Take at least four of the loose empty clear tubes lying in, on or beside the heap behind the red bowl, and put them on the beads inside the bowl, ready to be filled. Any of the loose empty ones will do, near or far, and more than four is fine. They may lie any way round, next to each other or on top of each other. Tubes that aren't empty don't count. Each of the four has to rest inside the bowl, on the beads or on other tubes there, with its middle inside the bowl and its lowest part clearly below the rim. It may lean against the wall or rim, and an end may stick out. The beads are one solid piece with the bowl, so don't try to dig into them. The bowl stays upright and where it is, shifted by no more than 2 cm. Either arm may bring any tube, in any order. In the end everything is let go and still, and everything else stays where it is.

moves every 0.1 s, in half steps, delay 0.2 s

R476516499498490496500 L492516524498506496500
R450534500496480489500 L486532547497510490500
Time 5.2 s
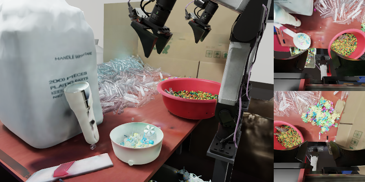C519 R586527550461588526554499584087 L512529431462589525552498585087

R450534500496480489500 L485534546497510490500
R439540504500474490488 L480540553497506490488
R435534506506470495488 L480538555498502493488
R425538503509464494480 L479544567498500493481
R418548505509462492487 L475552572498500493488
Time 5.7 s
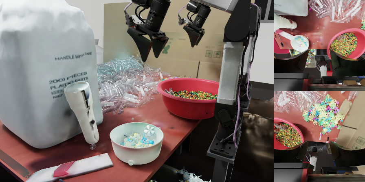C519 R577533548464591518543499590076 L509535440469592525558497581076

R418554508509462492480 L472554569496496495481
R420554509510462493488 L472552569498496496488
R420552509512462494481 L471550571498494499481
R418550508514462495488 L471548571498494499488
R417552510514464495492 L471550571498492499492
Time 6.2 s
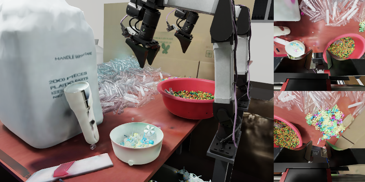C519 R562543547465593512520495598049 L506545455475594525560495580048

R417552510514464495500 L471548571500492500500
R416548511514466498500 L469542574502490504500
R414544510516466499500 L467538576504490505500
R410538512518468503500 L465536576505488506500
R410536512518468506500 L465536576505488506500
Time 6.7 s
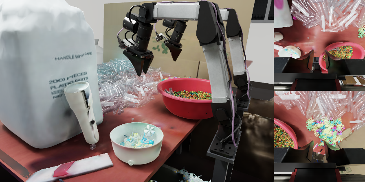C519 R548556547468594508497491600041 L502557468478595522559495581041

R410540512516468505500 L464540573505488506500
R413542512516468505500 L466542574504488508500
R413546512516468505500 L467546573504488508500
R416548508518470503500 L468546571505486506500
R436528509514478505500 L473528552505488506500
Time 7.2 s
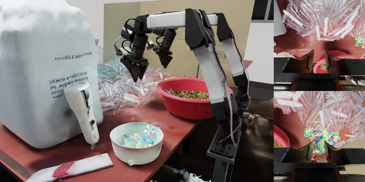C519 R534566547466594507478485596041 L498568481477595521556495583041

R440526509514480505500 L473526545504490505500
R447522510512482504500 L477522540502492507500
R446526512512484504500 L477526543502492507500
R457524507510486503500 L484522533502494504500
R464524505507490500500 L486516525
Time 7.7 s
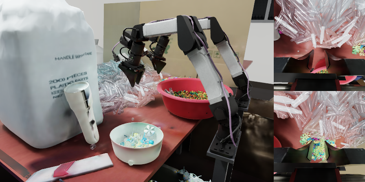C519 R525573547465593508467480592041 L495576489475594521552495585041

R468516506506492502500 L487506517
R468516506506494502500 L487500517502496504500
R472518504504494501500 L488502516
R472518504504496501500 L489504514
R472516504504496501500 L492506514499498502500
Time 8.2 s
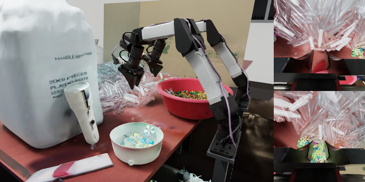C519 R521577548465593508463479590041 L494579492475594522552494586041

R475516503504496501500 L492506514
R475514503504496501500 L493506512
R480510503 L496504509
R482504504 L496502509
R485502503 L496500509
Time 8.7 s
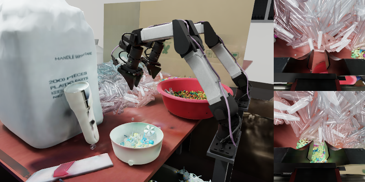C519 R519580548466594508462479590041 L494580492475594521552494585041

R485502503 L496500509
R488504503 L496500509
R488504503 L496500505
R489504501 L500502500
R492502501
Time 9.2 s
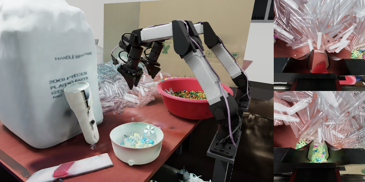C519 R518580548465593508462478590041 L493580494474594522551495586041

hold
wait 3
R500514507498498499500 L503516500494506498500
R500530513498498496500 L504532501490510497500
R500556520496494492500 L504554501482516497500
R499574522496492489500 L507570498476522495500
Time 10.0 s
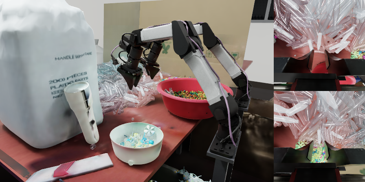C519 R517582548465593509460477589041 L492582494474594520551496586041

R500570523496494489500 L505562494479520494500
R501556521494498491500 L502548491484514495500
R499536514495500496500 L501532488488510496500
R501528511495502496500 L499522489491506496500
R507524508494502495495 L503518487492506497500
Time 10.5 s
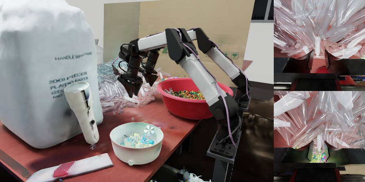C519 R515594551471595507456480587041 L493593495478597514557502582041

R510524507494502495495 L503518487492506497500
R512524504494502495490 L503518487492506497489
R513524503494500495493 L504518485492506497489
R514524501492500494487 L505518486494504495485
R517524498493500492491 L504518485494504495491
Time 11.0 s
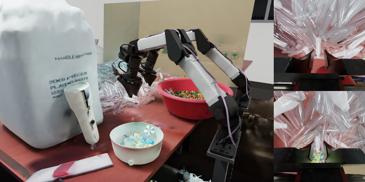C519 R514593552470595508456478587030 L493593496478597513558502582030

R516526495492500491487 L505518486494504495487
R518524493492500491488 L502516484494502495492
R518524493492500491482 L502516481492502497488
R515524494493500492482 L502516481492502497489
R514518495495500494482 L501510483494502498489
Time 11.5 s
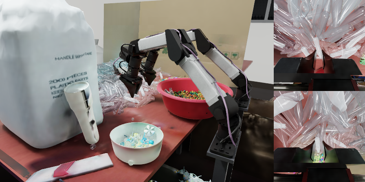C519 R514593553469595508456478587026 L494593497478597514559501581019

R514512495495500496490 L502504481494502498490
R514486495497500500490 L501476483499502502490
R514462495498500503490 L502450481504502505490
R522438491498500506490 L509422479504502508490
R526410489501500508490 L516396479508502509490
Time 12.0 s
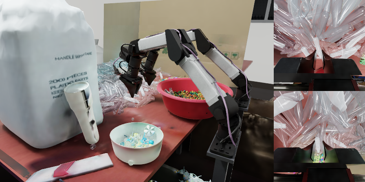C519 R514593553469595508456479587026 L494593496478597514560502580018

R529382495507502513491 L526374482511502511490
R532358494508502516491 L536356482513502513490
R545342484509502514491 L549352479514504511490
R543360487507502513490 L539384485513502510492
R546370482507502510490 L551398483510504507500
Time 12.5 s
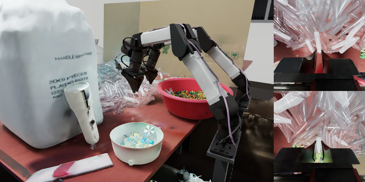C519 R518587551469595505455481587017 L496581492476596515561503579004

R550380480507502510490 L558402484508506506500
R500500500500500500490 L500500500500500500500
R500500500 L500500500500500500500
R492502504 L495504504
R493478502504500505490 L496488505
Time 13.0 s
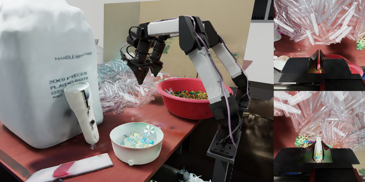C519 R523582549471596504455483588017 L502576490477596514563503578004

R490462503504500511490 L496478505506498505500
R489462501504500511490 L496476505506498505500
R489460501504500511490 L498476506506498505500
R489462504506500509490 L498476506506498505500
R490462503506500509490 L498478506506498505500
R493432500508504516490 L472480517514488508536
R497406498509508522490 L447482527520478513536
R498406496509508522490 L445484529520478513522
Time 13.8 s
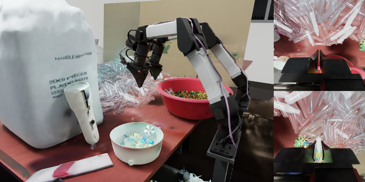C519 R523583549472596503455484588017 L502578490478597513563504577018

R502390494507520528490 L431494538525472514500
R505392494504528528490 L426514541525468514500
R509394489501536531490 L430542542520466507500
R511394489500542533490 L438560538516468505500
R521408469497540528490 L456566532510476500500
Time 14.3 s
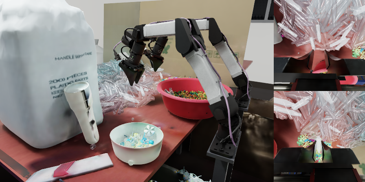C519 R523567548459591508466477591017 L492577493469593519551499586040

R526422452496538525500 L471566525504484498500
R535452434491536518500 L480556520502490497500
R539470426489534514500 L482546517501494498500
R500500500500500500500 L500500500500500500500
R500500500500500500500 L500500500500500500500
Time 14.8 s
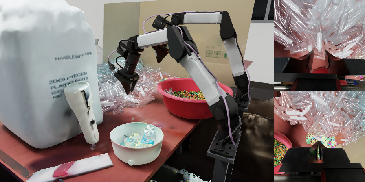C519 R530556538452587511486480597003 L488589495471594516544499590040

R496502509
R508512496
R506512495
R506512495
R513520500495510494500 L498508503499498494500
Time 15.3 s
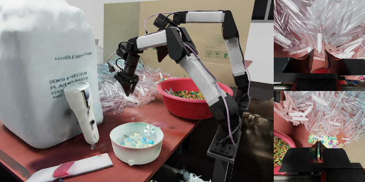C519 R529554539451586512486479597003 L488590495471594515544499590040

R518528506490522493500 L496518505497498490500
R523530510485536493506 L495528506496498489500
R525534514482548494506 L499546502494498488500
R524534518482556494513 L508550496493498487500
R524534518481558495510 L507544500496498489500
R523536520482560494515 L502528504500498493500
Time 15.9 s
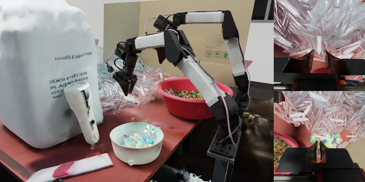C519 R531557539453587512502487599011 L487592496473595513543500590040

R524540521480562493510 L500520510
R523542523482564491515 L500518510502498497489
R524546521482564491510 L500516510502500497489
R525548519483564489511 L500516510504498495486
R527546518484564491505 L499516512504500495492
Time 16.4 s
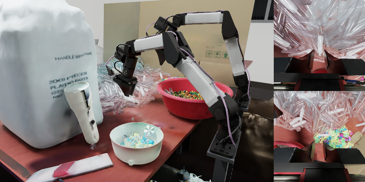C519 R533559542457589517534499594035 L487593495474596511543501590030

R528546519484564491500 L500516513504500495487
R528548519484564491500 L502518514504500495491
R529548522484564491500 L502516517505500496487
R530550520486564489500 L501516516504500498490
R528550519486564489500 L501510516506500499491
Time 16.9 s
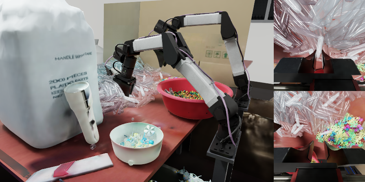C519 R535563544463590521564508577039 L486593493475596510542502591017

R529550517487566490500 L501504516507500500491
R529550517489566489500 L501476516512500504490
R531550519489566489500 L502450517514500508490
R530550520490566490500 L507422513516502509490
R531550519490566490500 L516396509519502512490
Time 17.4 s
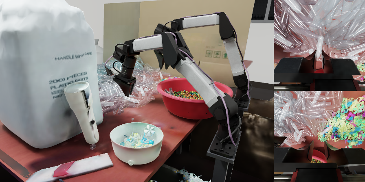C519 R537567546471592524586514549039 L486593493475596510542502591017

R532552517491566488500 L529372505519504512490
R531552516493566490500 L542350497517504513490
R531554516493564490500 L552346484515506514490
R533552516496562489500 L560366471507506508490
R531544516497550488500 L556402467
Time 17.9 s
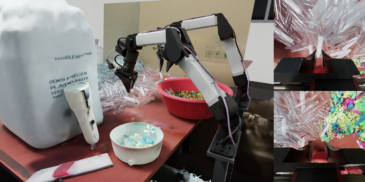C519 R538572548478594527597518516039 L489580496470594518544496590017

R529542515499544489500 L552424464
R527542513500538487500 L553434460497504498490
R529542512500536487500 L553432460
R529540512501532486500 L549424462
R529538512499528484500 L544424466
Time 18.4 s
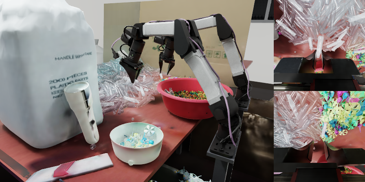C519 R539575549484594529598519492039 L495572494471593520545495589017

R530536510499522484500 L540434468
R530538510501518483500 L540440468499502502490
R530538510501514483500 L538442466
R533540510501512483500 L538440466500504503490
R533544510500512480500 L538438466
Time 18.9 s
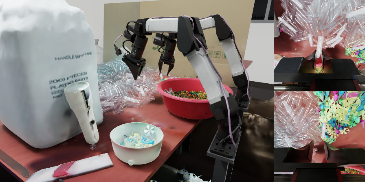C519 R539577550487595529597519482039 L497568493470593521546495589017

R533540510500510480500 L536442467
R528534509501510483500 L532448471
R527526508502508484500 L530454470
R527522508504508485500 L529458472
R527522508502506484500 L529456472
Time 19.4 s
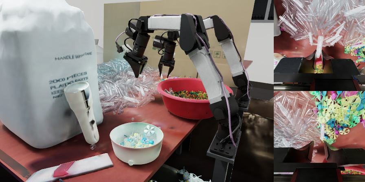C519 R540580550489595528597517480039 L498565493470593522547494588017

R528522506502506484500 L527456471
R525520504501506486500 L524458475
R519514505502504491500 L516464482
R513506503 L507478490
R507504500 L501494496
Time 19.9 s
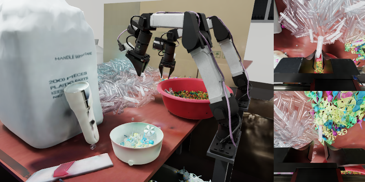C519 R542582551495595530597512478039 L502560490470593522547494588017

L497506498
L496508499
L494506501
L494506501
L496506502
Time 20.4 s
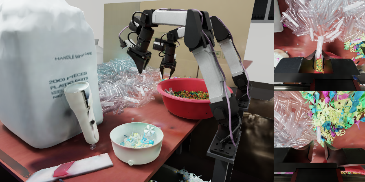C519 R544583551497595530597510477039 L503559489470593522548495588017

L496506502
R498496499 L496506502
R498496499 L496506502
R498496499 L496506502
R496494499 L496506502
R496494499 L498506503
R490510497493496500500 L515506497
R482524497487494497500 L532506491497502498490
R481546495482492494500 L559502482497498498490
R481564495477492490500 L575478481506494502490
R489562491479492489500 L583460478512490507490
R492550491483494489500 L577452478517486513490
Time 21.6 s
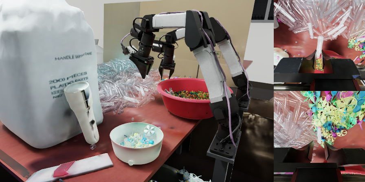C519 R542588551499597525597506478039 L511566486477596516550498587017

R493530492488496493500 L572456482519484515490
R494526495491496496500 L570468481520482513490
R496526495491496496494 L572476482521482511490
R496524495492498497494 L570476481523482513490
R498524496492498497489 L569476485525484514490
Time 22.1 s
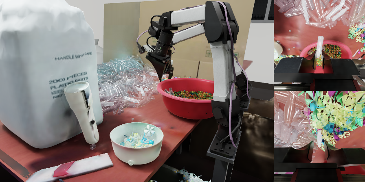C519 R542593550502598521598502479038 L530563480474595519547495588017

R498522499494498495493 L568476487527486513490
R498522499494498495489 L567482485529488512490
R498522499494498495493 L567488485528488509490
R500520497495498496489 L565496487527490508490
R502520497495498496492 L564504489528490506490
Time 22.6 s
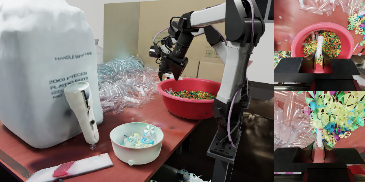C519 R541593550502598519598502480022 L547563474471592527546489588017

R501518498497500498488 L561516489525490504490
R501518498497500498489 L557522491523490503490
R501512498498502499489 L548532496519490502490
R501506498500502500489 L543542500514488501490
R501482498504502505490 L532552501507486500490
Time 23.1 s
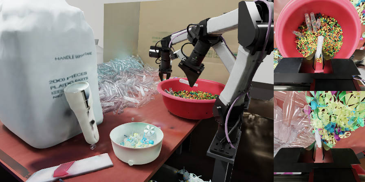C519 R541593550502598518598501481018 L563570468472590533548483586017

R501458498504502511490 L525558504502484501490
R502432494506500515490 L515564507492484501490
R504406488508500519490 L508574509480488503490
R508382476510496520490 L501568508478490503490
R511366466511494521491 L501556506482492504490
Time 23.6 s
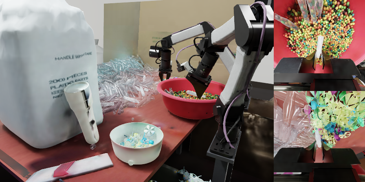C519 R541592550501598519598503481017 L570584466474593524546490588017

R515366454510492520491 L498532506491494506490
R519376442508490516491 L495516506496494505490
R519408449506492512490 L494506505501494506490
R521420453504492511490 L492500507502494504515
R523424457504492511490 L492496507504494505515
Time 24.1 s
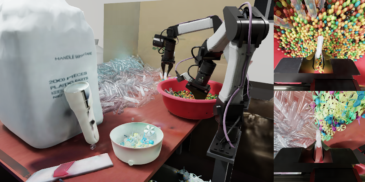C519 R542575545492597522598512485017 L571593466474596513546500589017

R520420457506492512490 L492496507504494505513
R516422462505494514490 L492496507504494505500
R516426467505494514490 L492494504504494505500
R516432469505494514490 L494496505502496504500
R516436469505494514490 L495496504
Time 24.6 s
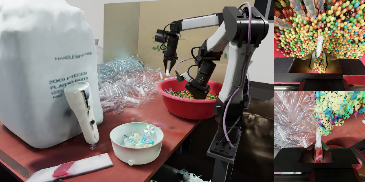C519 R543570540490597523599513489017 L571593466474595514545500589031

R513436470505494514490 L495496504
R515436471505496514490 L495494504
R513438473505496514490 L495496504
R513436473505496514490 L496494502
R512440474505496514490 L496496502
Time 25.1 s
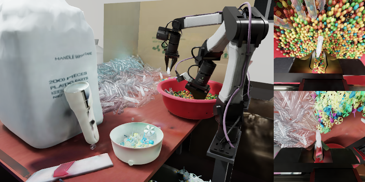C519 R544567537488597523599514491017 L570593467473595514544499590031

R511444479505496514490 L497496500
R511448483505498514490
R509450484506498512490
R509452484504498511490
R509452484504498511490
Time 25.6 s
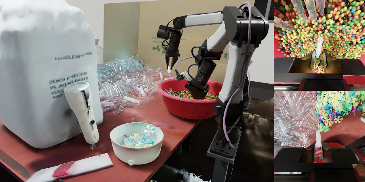C519 R545565536487596523599515492017 L570592467471595514543500590031

R510456487504498511490
R508464493503500510490 L504500498
R504480498502502507490
hold
R499506502
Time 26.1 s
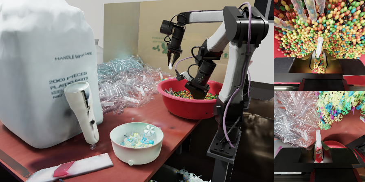C519 R546558534481595525598521494017 L570592467471595514543500590031

R497506500
R496504502
R496502502
R495500504
R495500504
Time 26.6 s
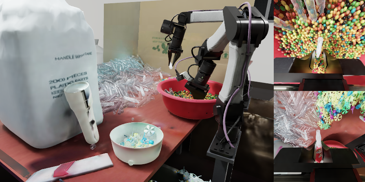C519 R546559534482595524598520493017 L570592467471595514543500590031

R495500504
R496500502
hold
hold
hold
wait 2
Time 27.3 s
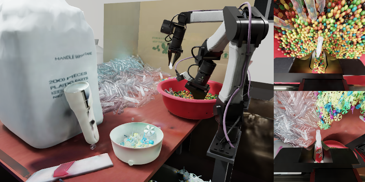C519 R546559534482595524598520493017 L570592467472595514544500590031

L498482503510498500500
L495464504519496502500
L488436506533496503500
L484418505540494503500
R505502486501494498490 L474416501539494505500
R513502470501490498490 L470424497532496504500
R524502445503482500490 L459434501524498505506
R535494431505476504490 L448436508520498507506
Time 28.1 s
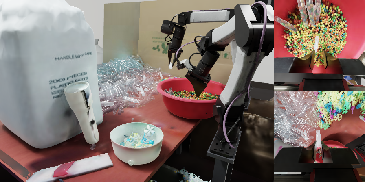C519 R547560532483596524598519494017 L567576469469588536542478588031

R536480427507470510490 L437436520514496508506
R533474427509468514490 L430440522511496509500
R529480429509466517490 L422452523504496508500
R529488429509464514490 L419472521495496506500
R526492429508462516490 L416488521490496503500
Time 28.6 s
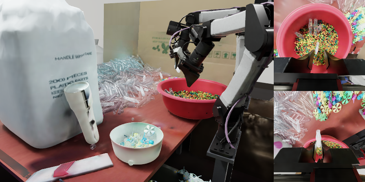C519 R555560516478595522597520512017 L554564470463583541537473589039

R525492431509462517490 L415494523489498501500
R523496430508460519490 L413496522490500503500
R523498430508460519490 L413498524490502503500
R522506431508460516490 L413500524492504501500
R519512432507458513490 L411500525492504501500
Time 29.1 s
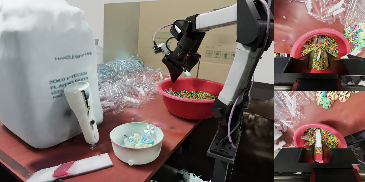C519 R562561500467593518590525537017 L536563473460586531533481593039

R517524435508460509490 L411500525492506501500
R517532438508460506490 L412502523494508501500
R515542444509462502490 L412504523494510501500
R513548450508464499490 L411506520494510501500
R507558458509468494490 L412516523494512501500
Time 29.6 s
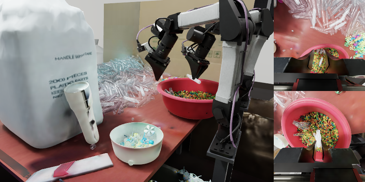C519 R569568485464592512577522560017 L518562476461588526533487593039

R504570465510472490490 L413526522493512500500
R499584474513478483490 L421546520491514496500
R499590482515482477490 L428560518488516493500
R497578488514488478490 L438572515487516490500
R498566493512490481490 L445580513486514489500
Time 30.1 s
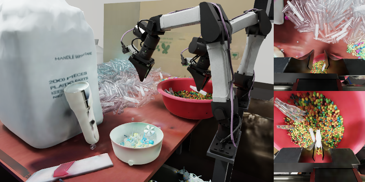C519 R572581478472595512568511573017 L502567480464590523538492592039

R498542499508492486490 L459568511490510490500
R497528500506494492490 L470556510493506492500
R497516500504496495515 L482534507498504496500
R496508499501496498515 L488520506
R496504499503496500512 L488512506
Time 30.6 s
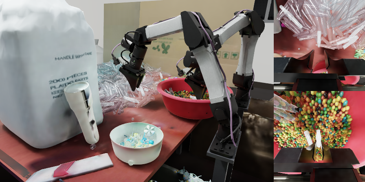C519 R573590477481597516566501575018 L495578481470594518543496590039

R496504499 L488512506
R493486502498496506500 L488512506
R489468504496498512500 L488512506
R485438506492500524500 L491512506
R480412507486502535500 L492510507
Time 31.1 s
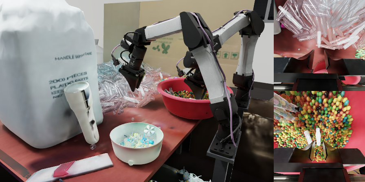C519 R573589477481597516565501576031 L495579481471594518544496590039

R472396514483508542500 L492504507
R469398521481514541500 L492500507
R459410527483520535506 L494500505
R450414530484524533506 L496500505
R436420531484528531507
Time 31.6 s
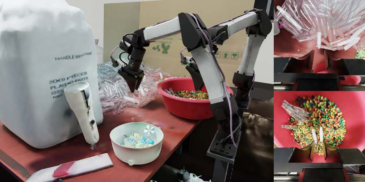C519 R569574479461592509567521571032 L494580481471594518543496590039

R428422535483532529500
R418432541485532526500
R413444542486532522500
R407464542488530516500
R407478542487530513500
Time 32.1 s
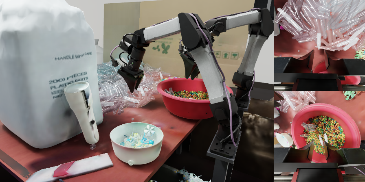C519 R558563487451586512576535555039 L494580482471594519544495590039

R408482545486530512500
R406480544487528513500
R403480544486526515500
R404482543486524515500
R406486544486524515500
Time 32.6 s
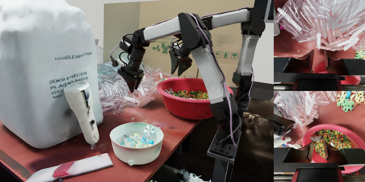C519 R542562497453586519584538538039 L494580482471594519544495590039

R406486544486522515500
R407500542486522515500
R411510540486520512500
R435510526488514509500
R444516520490510507500
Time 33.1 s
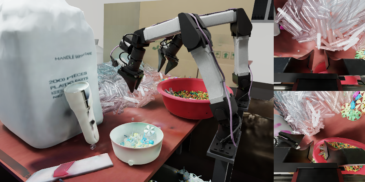C519 R528564507454586523588541523039 L494580482471594519544495590039

R451518515490508507500
R449522517491510506500
R456518514491508506500
R462516511491506506500
R468510509492504507500
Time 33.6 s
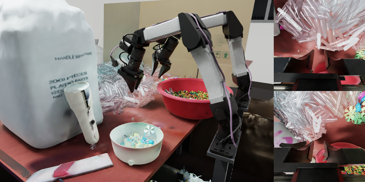C519 R521571510457587524590540517039 L494580482471594519544495590039

R467510507492504507500
R470512507494502505500
R470512507494502505500
R471510508494502505500
R471508508494502505500
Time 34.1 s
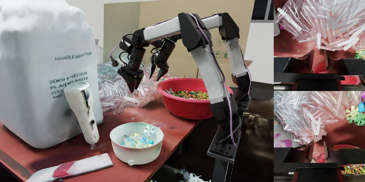C519 R520574511460588524591538515039 L494580482471594519544495590039

R471506508494502505500
R474502505494502505500
R478500503492502507500
R480498503492502507500
R482498504494502505500
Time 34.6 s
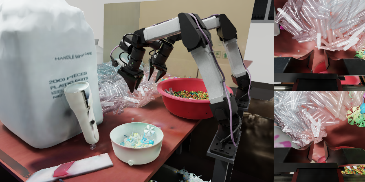C519 R518576512460589524592537514039 L494580482471594519544495590039

R482498504494502505500
R482498504495500506500
R485498503495500506500
R490498500
R492500497
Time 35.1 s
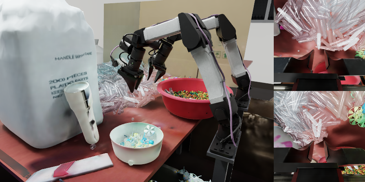C519 R517576512459588522591539513039 L494580482471594519544495590039

R497502498
hold
hold
hold
R503502500
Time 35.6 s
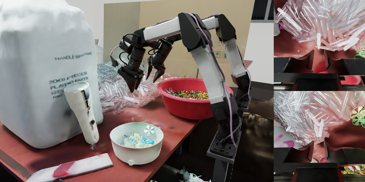C519 R516575512457588521590541513039 L494580482471594519544495590039

R503504500
R503502500
R503504500
R503502500
R503504500
R498518499500500493489 L501516498498500496500
R493534500500500490489 L501534498495500494500
R486554499500500487493 L503558500490500490500
R481560498499500484500 L503572500490500487500
R482546497500500487500 L503564500490500490500
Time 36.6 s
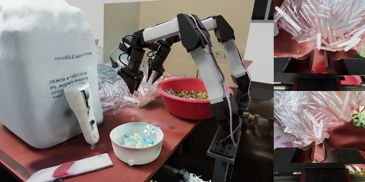C519 R515581512461590521592537512028 L494584481473595517543497590039

R485534496500500490500 L499548502493500492500
R495522496500500493500 L496532505496500495500
R497516498500500493500 L494524505
R498508499 L492512507
R501506498 L493500510
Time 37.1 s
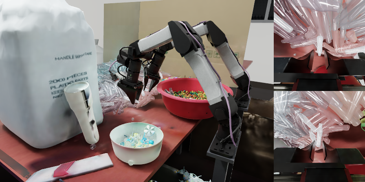C519 R511590513466592521594532512028 L496596480481598509543500590039

R507506498 L493494510
R507506498 L493494510
R507506498 L494494508
R507506498502500494494 L494494508503500502490
R508506499501500496494 L494494508502500501490
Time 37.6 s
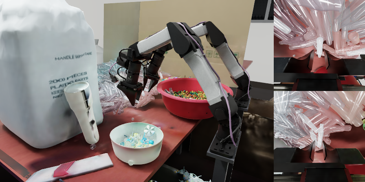C519 R510590513466592520594533512028 L495597480481598509543500590039

R508506499501500496492 L495494506502500501486
R508506499501500496495 L496496505502500501492
R508506499501500496492 L500500500500500500488
R507506500501500496494 L501500498500500500492
R507504500501500496488 L501500498500500500488
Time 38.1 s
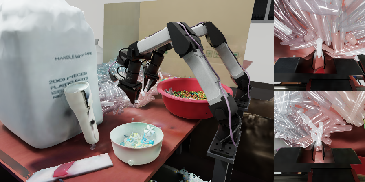C519 R510590512465592520594533512019 L494596481480597510543499590019

R507504500501500496489 L501500498500500500490
R504498501501500498490 L503494500500500500491
R504492501 L503488500502500501491
R504468501501500506490 L501464498505500506490
R503444500501500511490 L501440498510500510490
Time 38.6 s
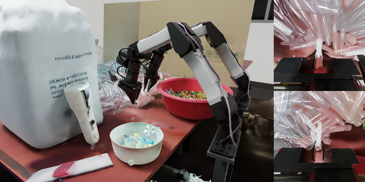C519 R510590512466592521594532512018 L494596481480597510543499590017

R507416498502500514490 L507414498513502513490
R512392494502498517490 L512388494513502515490
R520368490501498521490 L523378490513502515490
R523350490502498524490 L536384482511502511490
R531350486502496524490 L553400473505504506490
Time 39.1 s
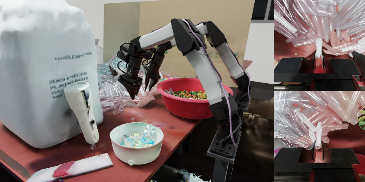C519 R513587512468592521594530513018 L493585482473595516543497590017

R542364482501496521490 L566412467503506502490
R549380479501496518490 L574420463502506501490
R553392480501496516490 L575420461502506501490
R540416488502498514490 L563432467502506501490
R524436495500498513490 L549446472
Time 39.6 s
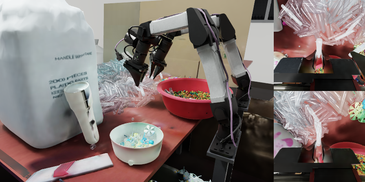C519 R520568508461590520592536515018 L501570479470593521546495589017

R513452500500500513490 L539464475500504500490
R509460502500500513490 L537476475
R506458502500500513490 L535474477
R503454502501500516490 L533468480502502501490
R499450502501500516490 L533466480
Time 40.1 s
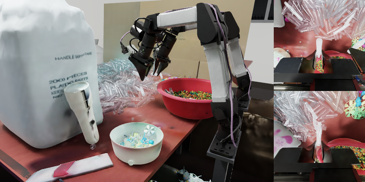C519 R523567507462590520592535516018 L505564477469592523548494588017

R496458502500500513490 L530470480
R493474502500500510490 L526476482
R490492503 L525482484
R490498500 L522484484
R490498500 L522484484
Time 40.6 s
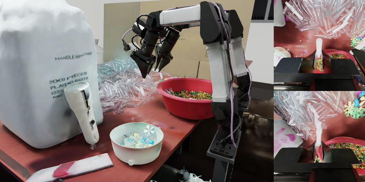C519 R524561507458588520590540516018 L507561477468592524548494587017

R493498500 L522484484
R493500500 L518486486
R496500499 L512488491
L505496496
L501504498
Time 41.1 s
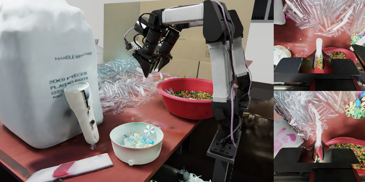C519 R523560507456588520590541516018 L510559475468592524549494587017

L500506500
L499504502
hold
hold
hold
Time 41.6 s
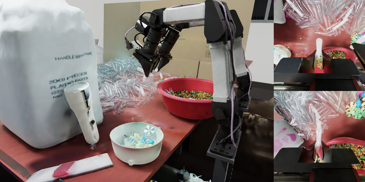C519 R523560507456588520590541516018 L510559475469592524548494587017

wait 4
R516502492501498498490
R532502484500496497490
R559502475504490495490
R576492463507484498490
R583484458510478500490
R583482460512478501490
R581488466514476501490
R581496469516476499490
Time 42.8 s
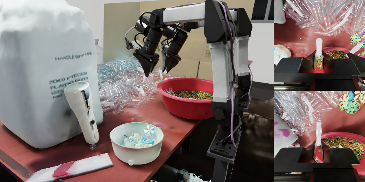C519 R537561500457589517589538525017 L510559475469592524548494587017

R582500472517476501490
R581502474516476502490
R581508474516474502490
R579514475517472501490
R577524475518472499490
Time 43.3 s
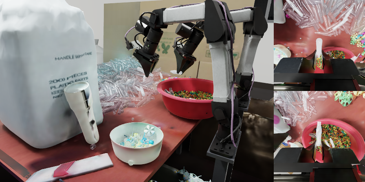C519 R553560492454588515583536542017 L510559475469592524548494587017

R574532476520470497490
R569542479519470495490
R565550481520470490490
R555562487524472485490
R550570490525472481490
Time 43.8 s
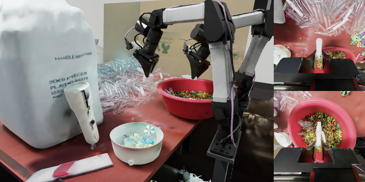C519 R569567484454588512573530561017 L510559475469592524548494587017

R541578496527478475490
R534586501526482469490
R524584505524488468490
R521578509523492470490
R516554512519494479490 L516500495500502500490
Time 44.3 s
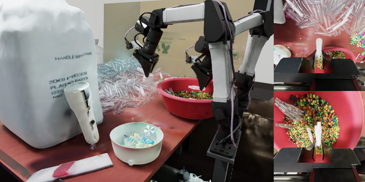C519 R577580481467593515566512574017 L510559475469592524548494587017

R514538511515496484490 L533500490
R512524514513498490514 L560500481503502500490
R513518515512498491514 L581498469506498499490
R512514514510498493512 L585486467512494504490
R512508514509498494500 L579478472517490508490
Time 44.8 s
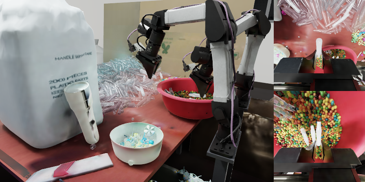C519 R577586480473595518566504575030 L518562473473594522550494586017

R512502514507498498500 L575484474518488509490
R511476511501498508500 L573492473518488509490
R510452510497500520500 L573498473518490509490
R510426513495494526500 L571502473518492509490
R508414516496488525500 L569504475520492507490
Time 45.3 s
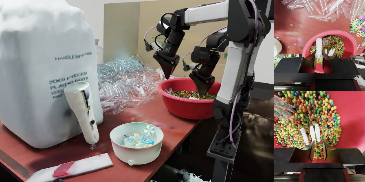C519 R577583481470594517565507576030 L536560468471591529549488586017

R514420528503484515500 L567514475520492507490
R514422538507482508500 L567522475518494506490
R519424555510486503500 L563532477515494504490
R526428565511490499500 L556538480514494501490
R534444574512492491500 L548550484508494499490
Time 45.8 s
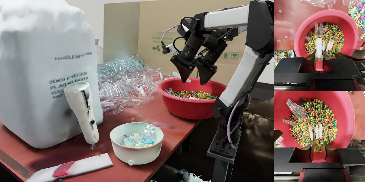C519 R576568484453588512557519580030 L553563463471588537551481584017

R539456578513494487500 L543560483504492498490
R541468582513498480500 L534568488497490498490
R543472578511498476500 L527574488491488496490
R540476579509500472500 L516578492481490495490
R542482577507502468500 L509586492470492497490
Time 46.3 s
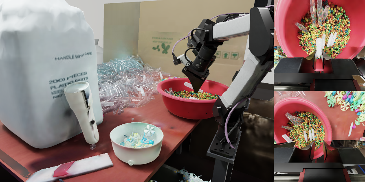C519 R579559500457588521560511579030 L564574459476591534550481585017

R538492559503502472500 L503580492468496499490
R534496541500504477500 L501568488473498499490
R528496516498500486500 L497546488482498501490
R519496505496498489500 L497534488488498503490
R515498497496496492500 L496522489492498504515
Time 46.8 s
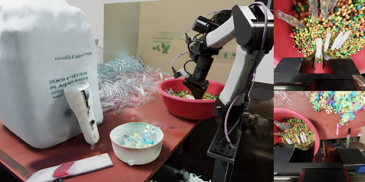C519 R583557513468591527566501576030 L567587459480597515548496587017

R512496497496498492500 L496514489496498505515
R512496497496498492500 L494510488496498505513
R512496497498500493500 L491506488
R510498497496500495500 L491490488508498506500
R510500497 L493472490518498509500
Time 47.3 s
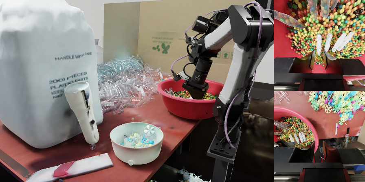C519 R583556513469592526565500576030 L567589459481597513548498587031

R504500498 L492444491524500511500
L491424488525502514500
L492426484519504515500
L489420481505504516500
L486416479495506516500
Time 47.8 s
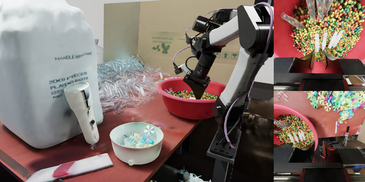C519 R584556513471593524565500576030 L567579461477593528549486586031

L485440476490504513500
L483452469486502512500
L481468463479502511500
L480464464479500511500
L480470470484502511500
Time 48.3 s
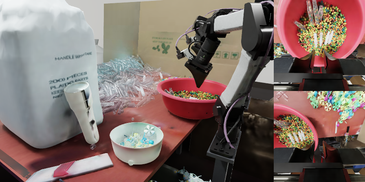C519 R584556513471593524565500576030 L566565461473592529551488585031

L477476467487498510500
L477484465486498509500
L476484469487496510500
L473484472488496509500
L475484473490496510500
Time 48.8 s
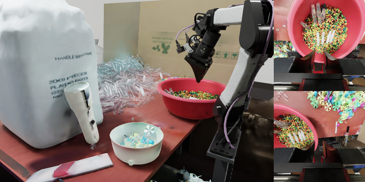C519 R584556513471593524565500576030 L564559460471592525551493586031

L475484473491496508500
L477486475491496508500
L477488475490496507500
L480494477491498506500
L484498478492500507500
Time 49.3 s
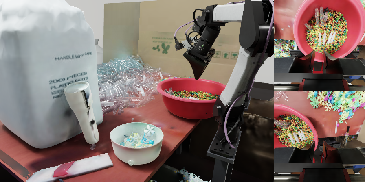C519 R584556513471593524565500576030 L562556459469592523549495587031

L489500479492500507500
L490500480494500505500
L490500480494500505500
L489498481495500506500
L491498483495500506500
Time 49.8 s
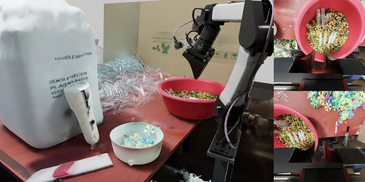C519 R584556513471593524565500576030 L561556458468592522548496587031

L493498487
L494498491
L498498493
L498498496
L501500498
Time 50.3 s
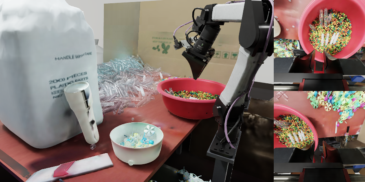C519 R584556513471593524565500576030 L560556457466592519548500587031

hold
hold
L503504500
hold
hold
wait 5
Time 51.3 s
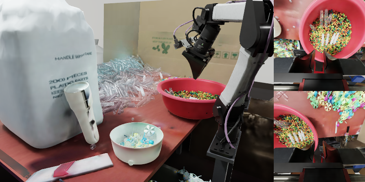C519 R584556513471593524565500576030 L560556456465592520548500587031

hold
hold
hold
hold
hold
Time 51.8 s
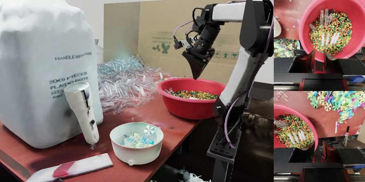C519 R584556513471593524565500576030 L560556456466592519548500587031

hold
hold
hold
hold
hold
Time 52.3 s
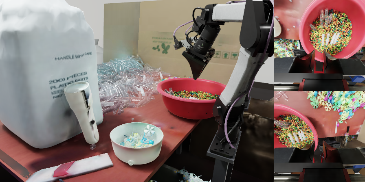C519 R584556513471593524565500576030 L560556456466592519548500587031

hold
hold
hold
hold
hold
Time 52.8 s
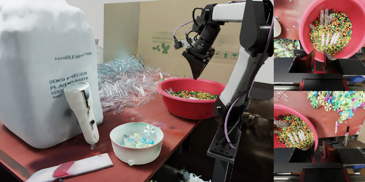C519 R584556513471593524565500576030 L560556456466592519548500587031

done
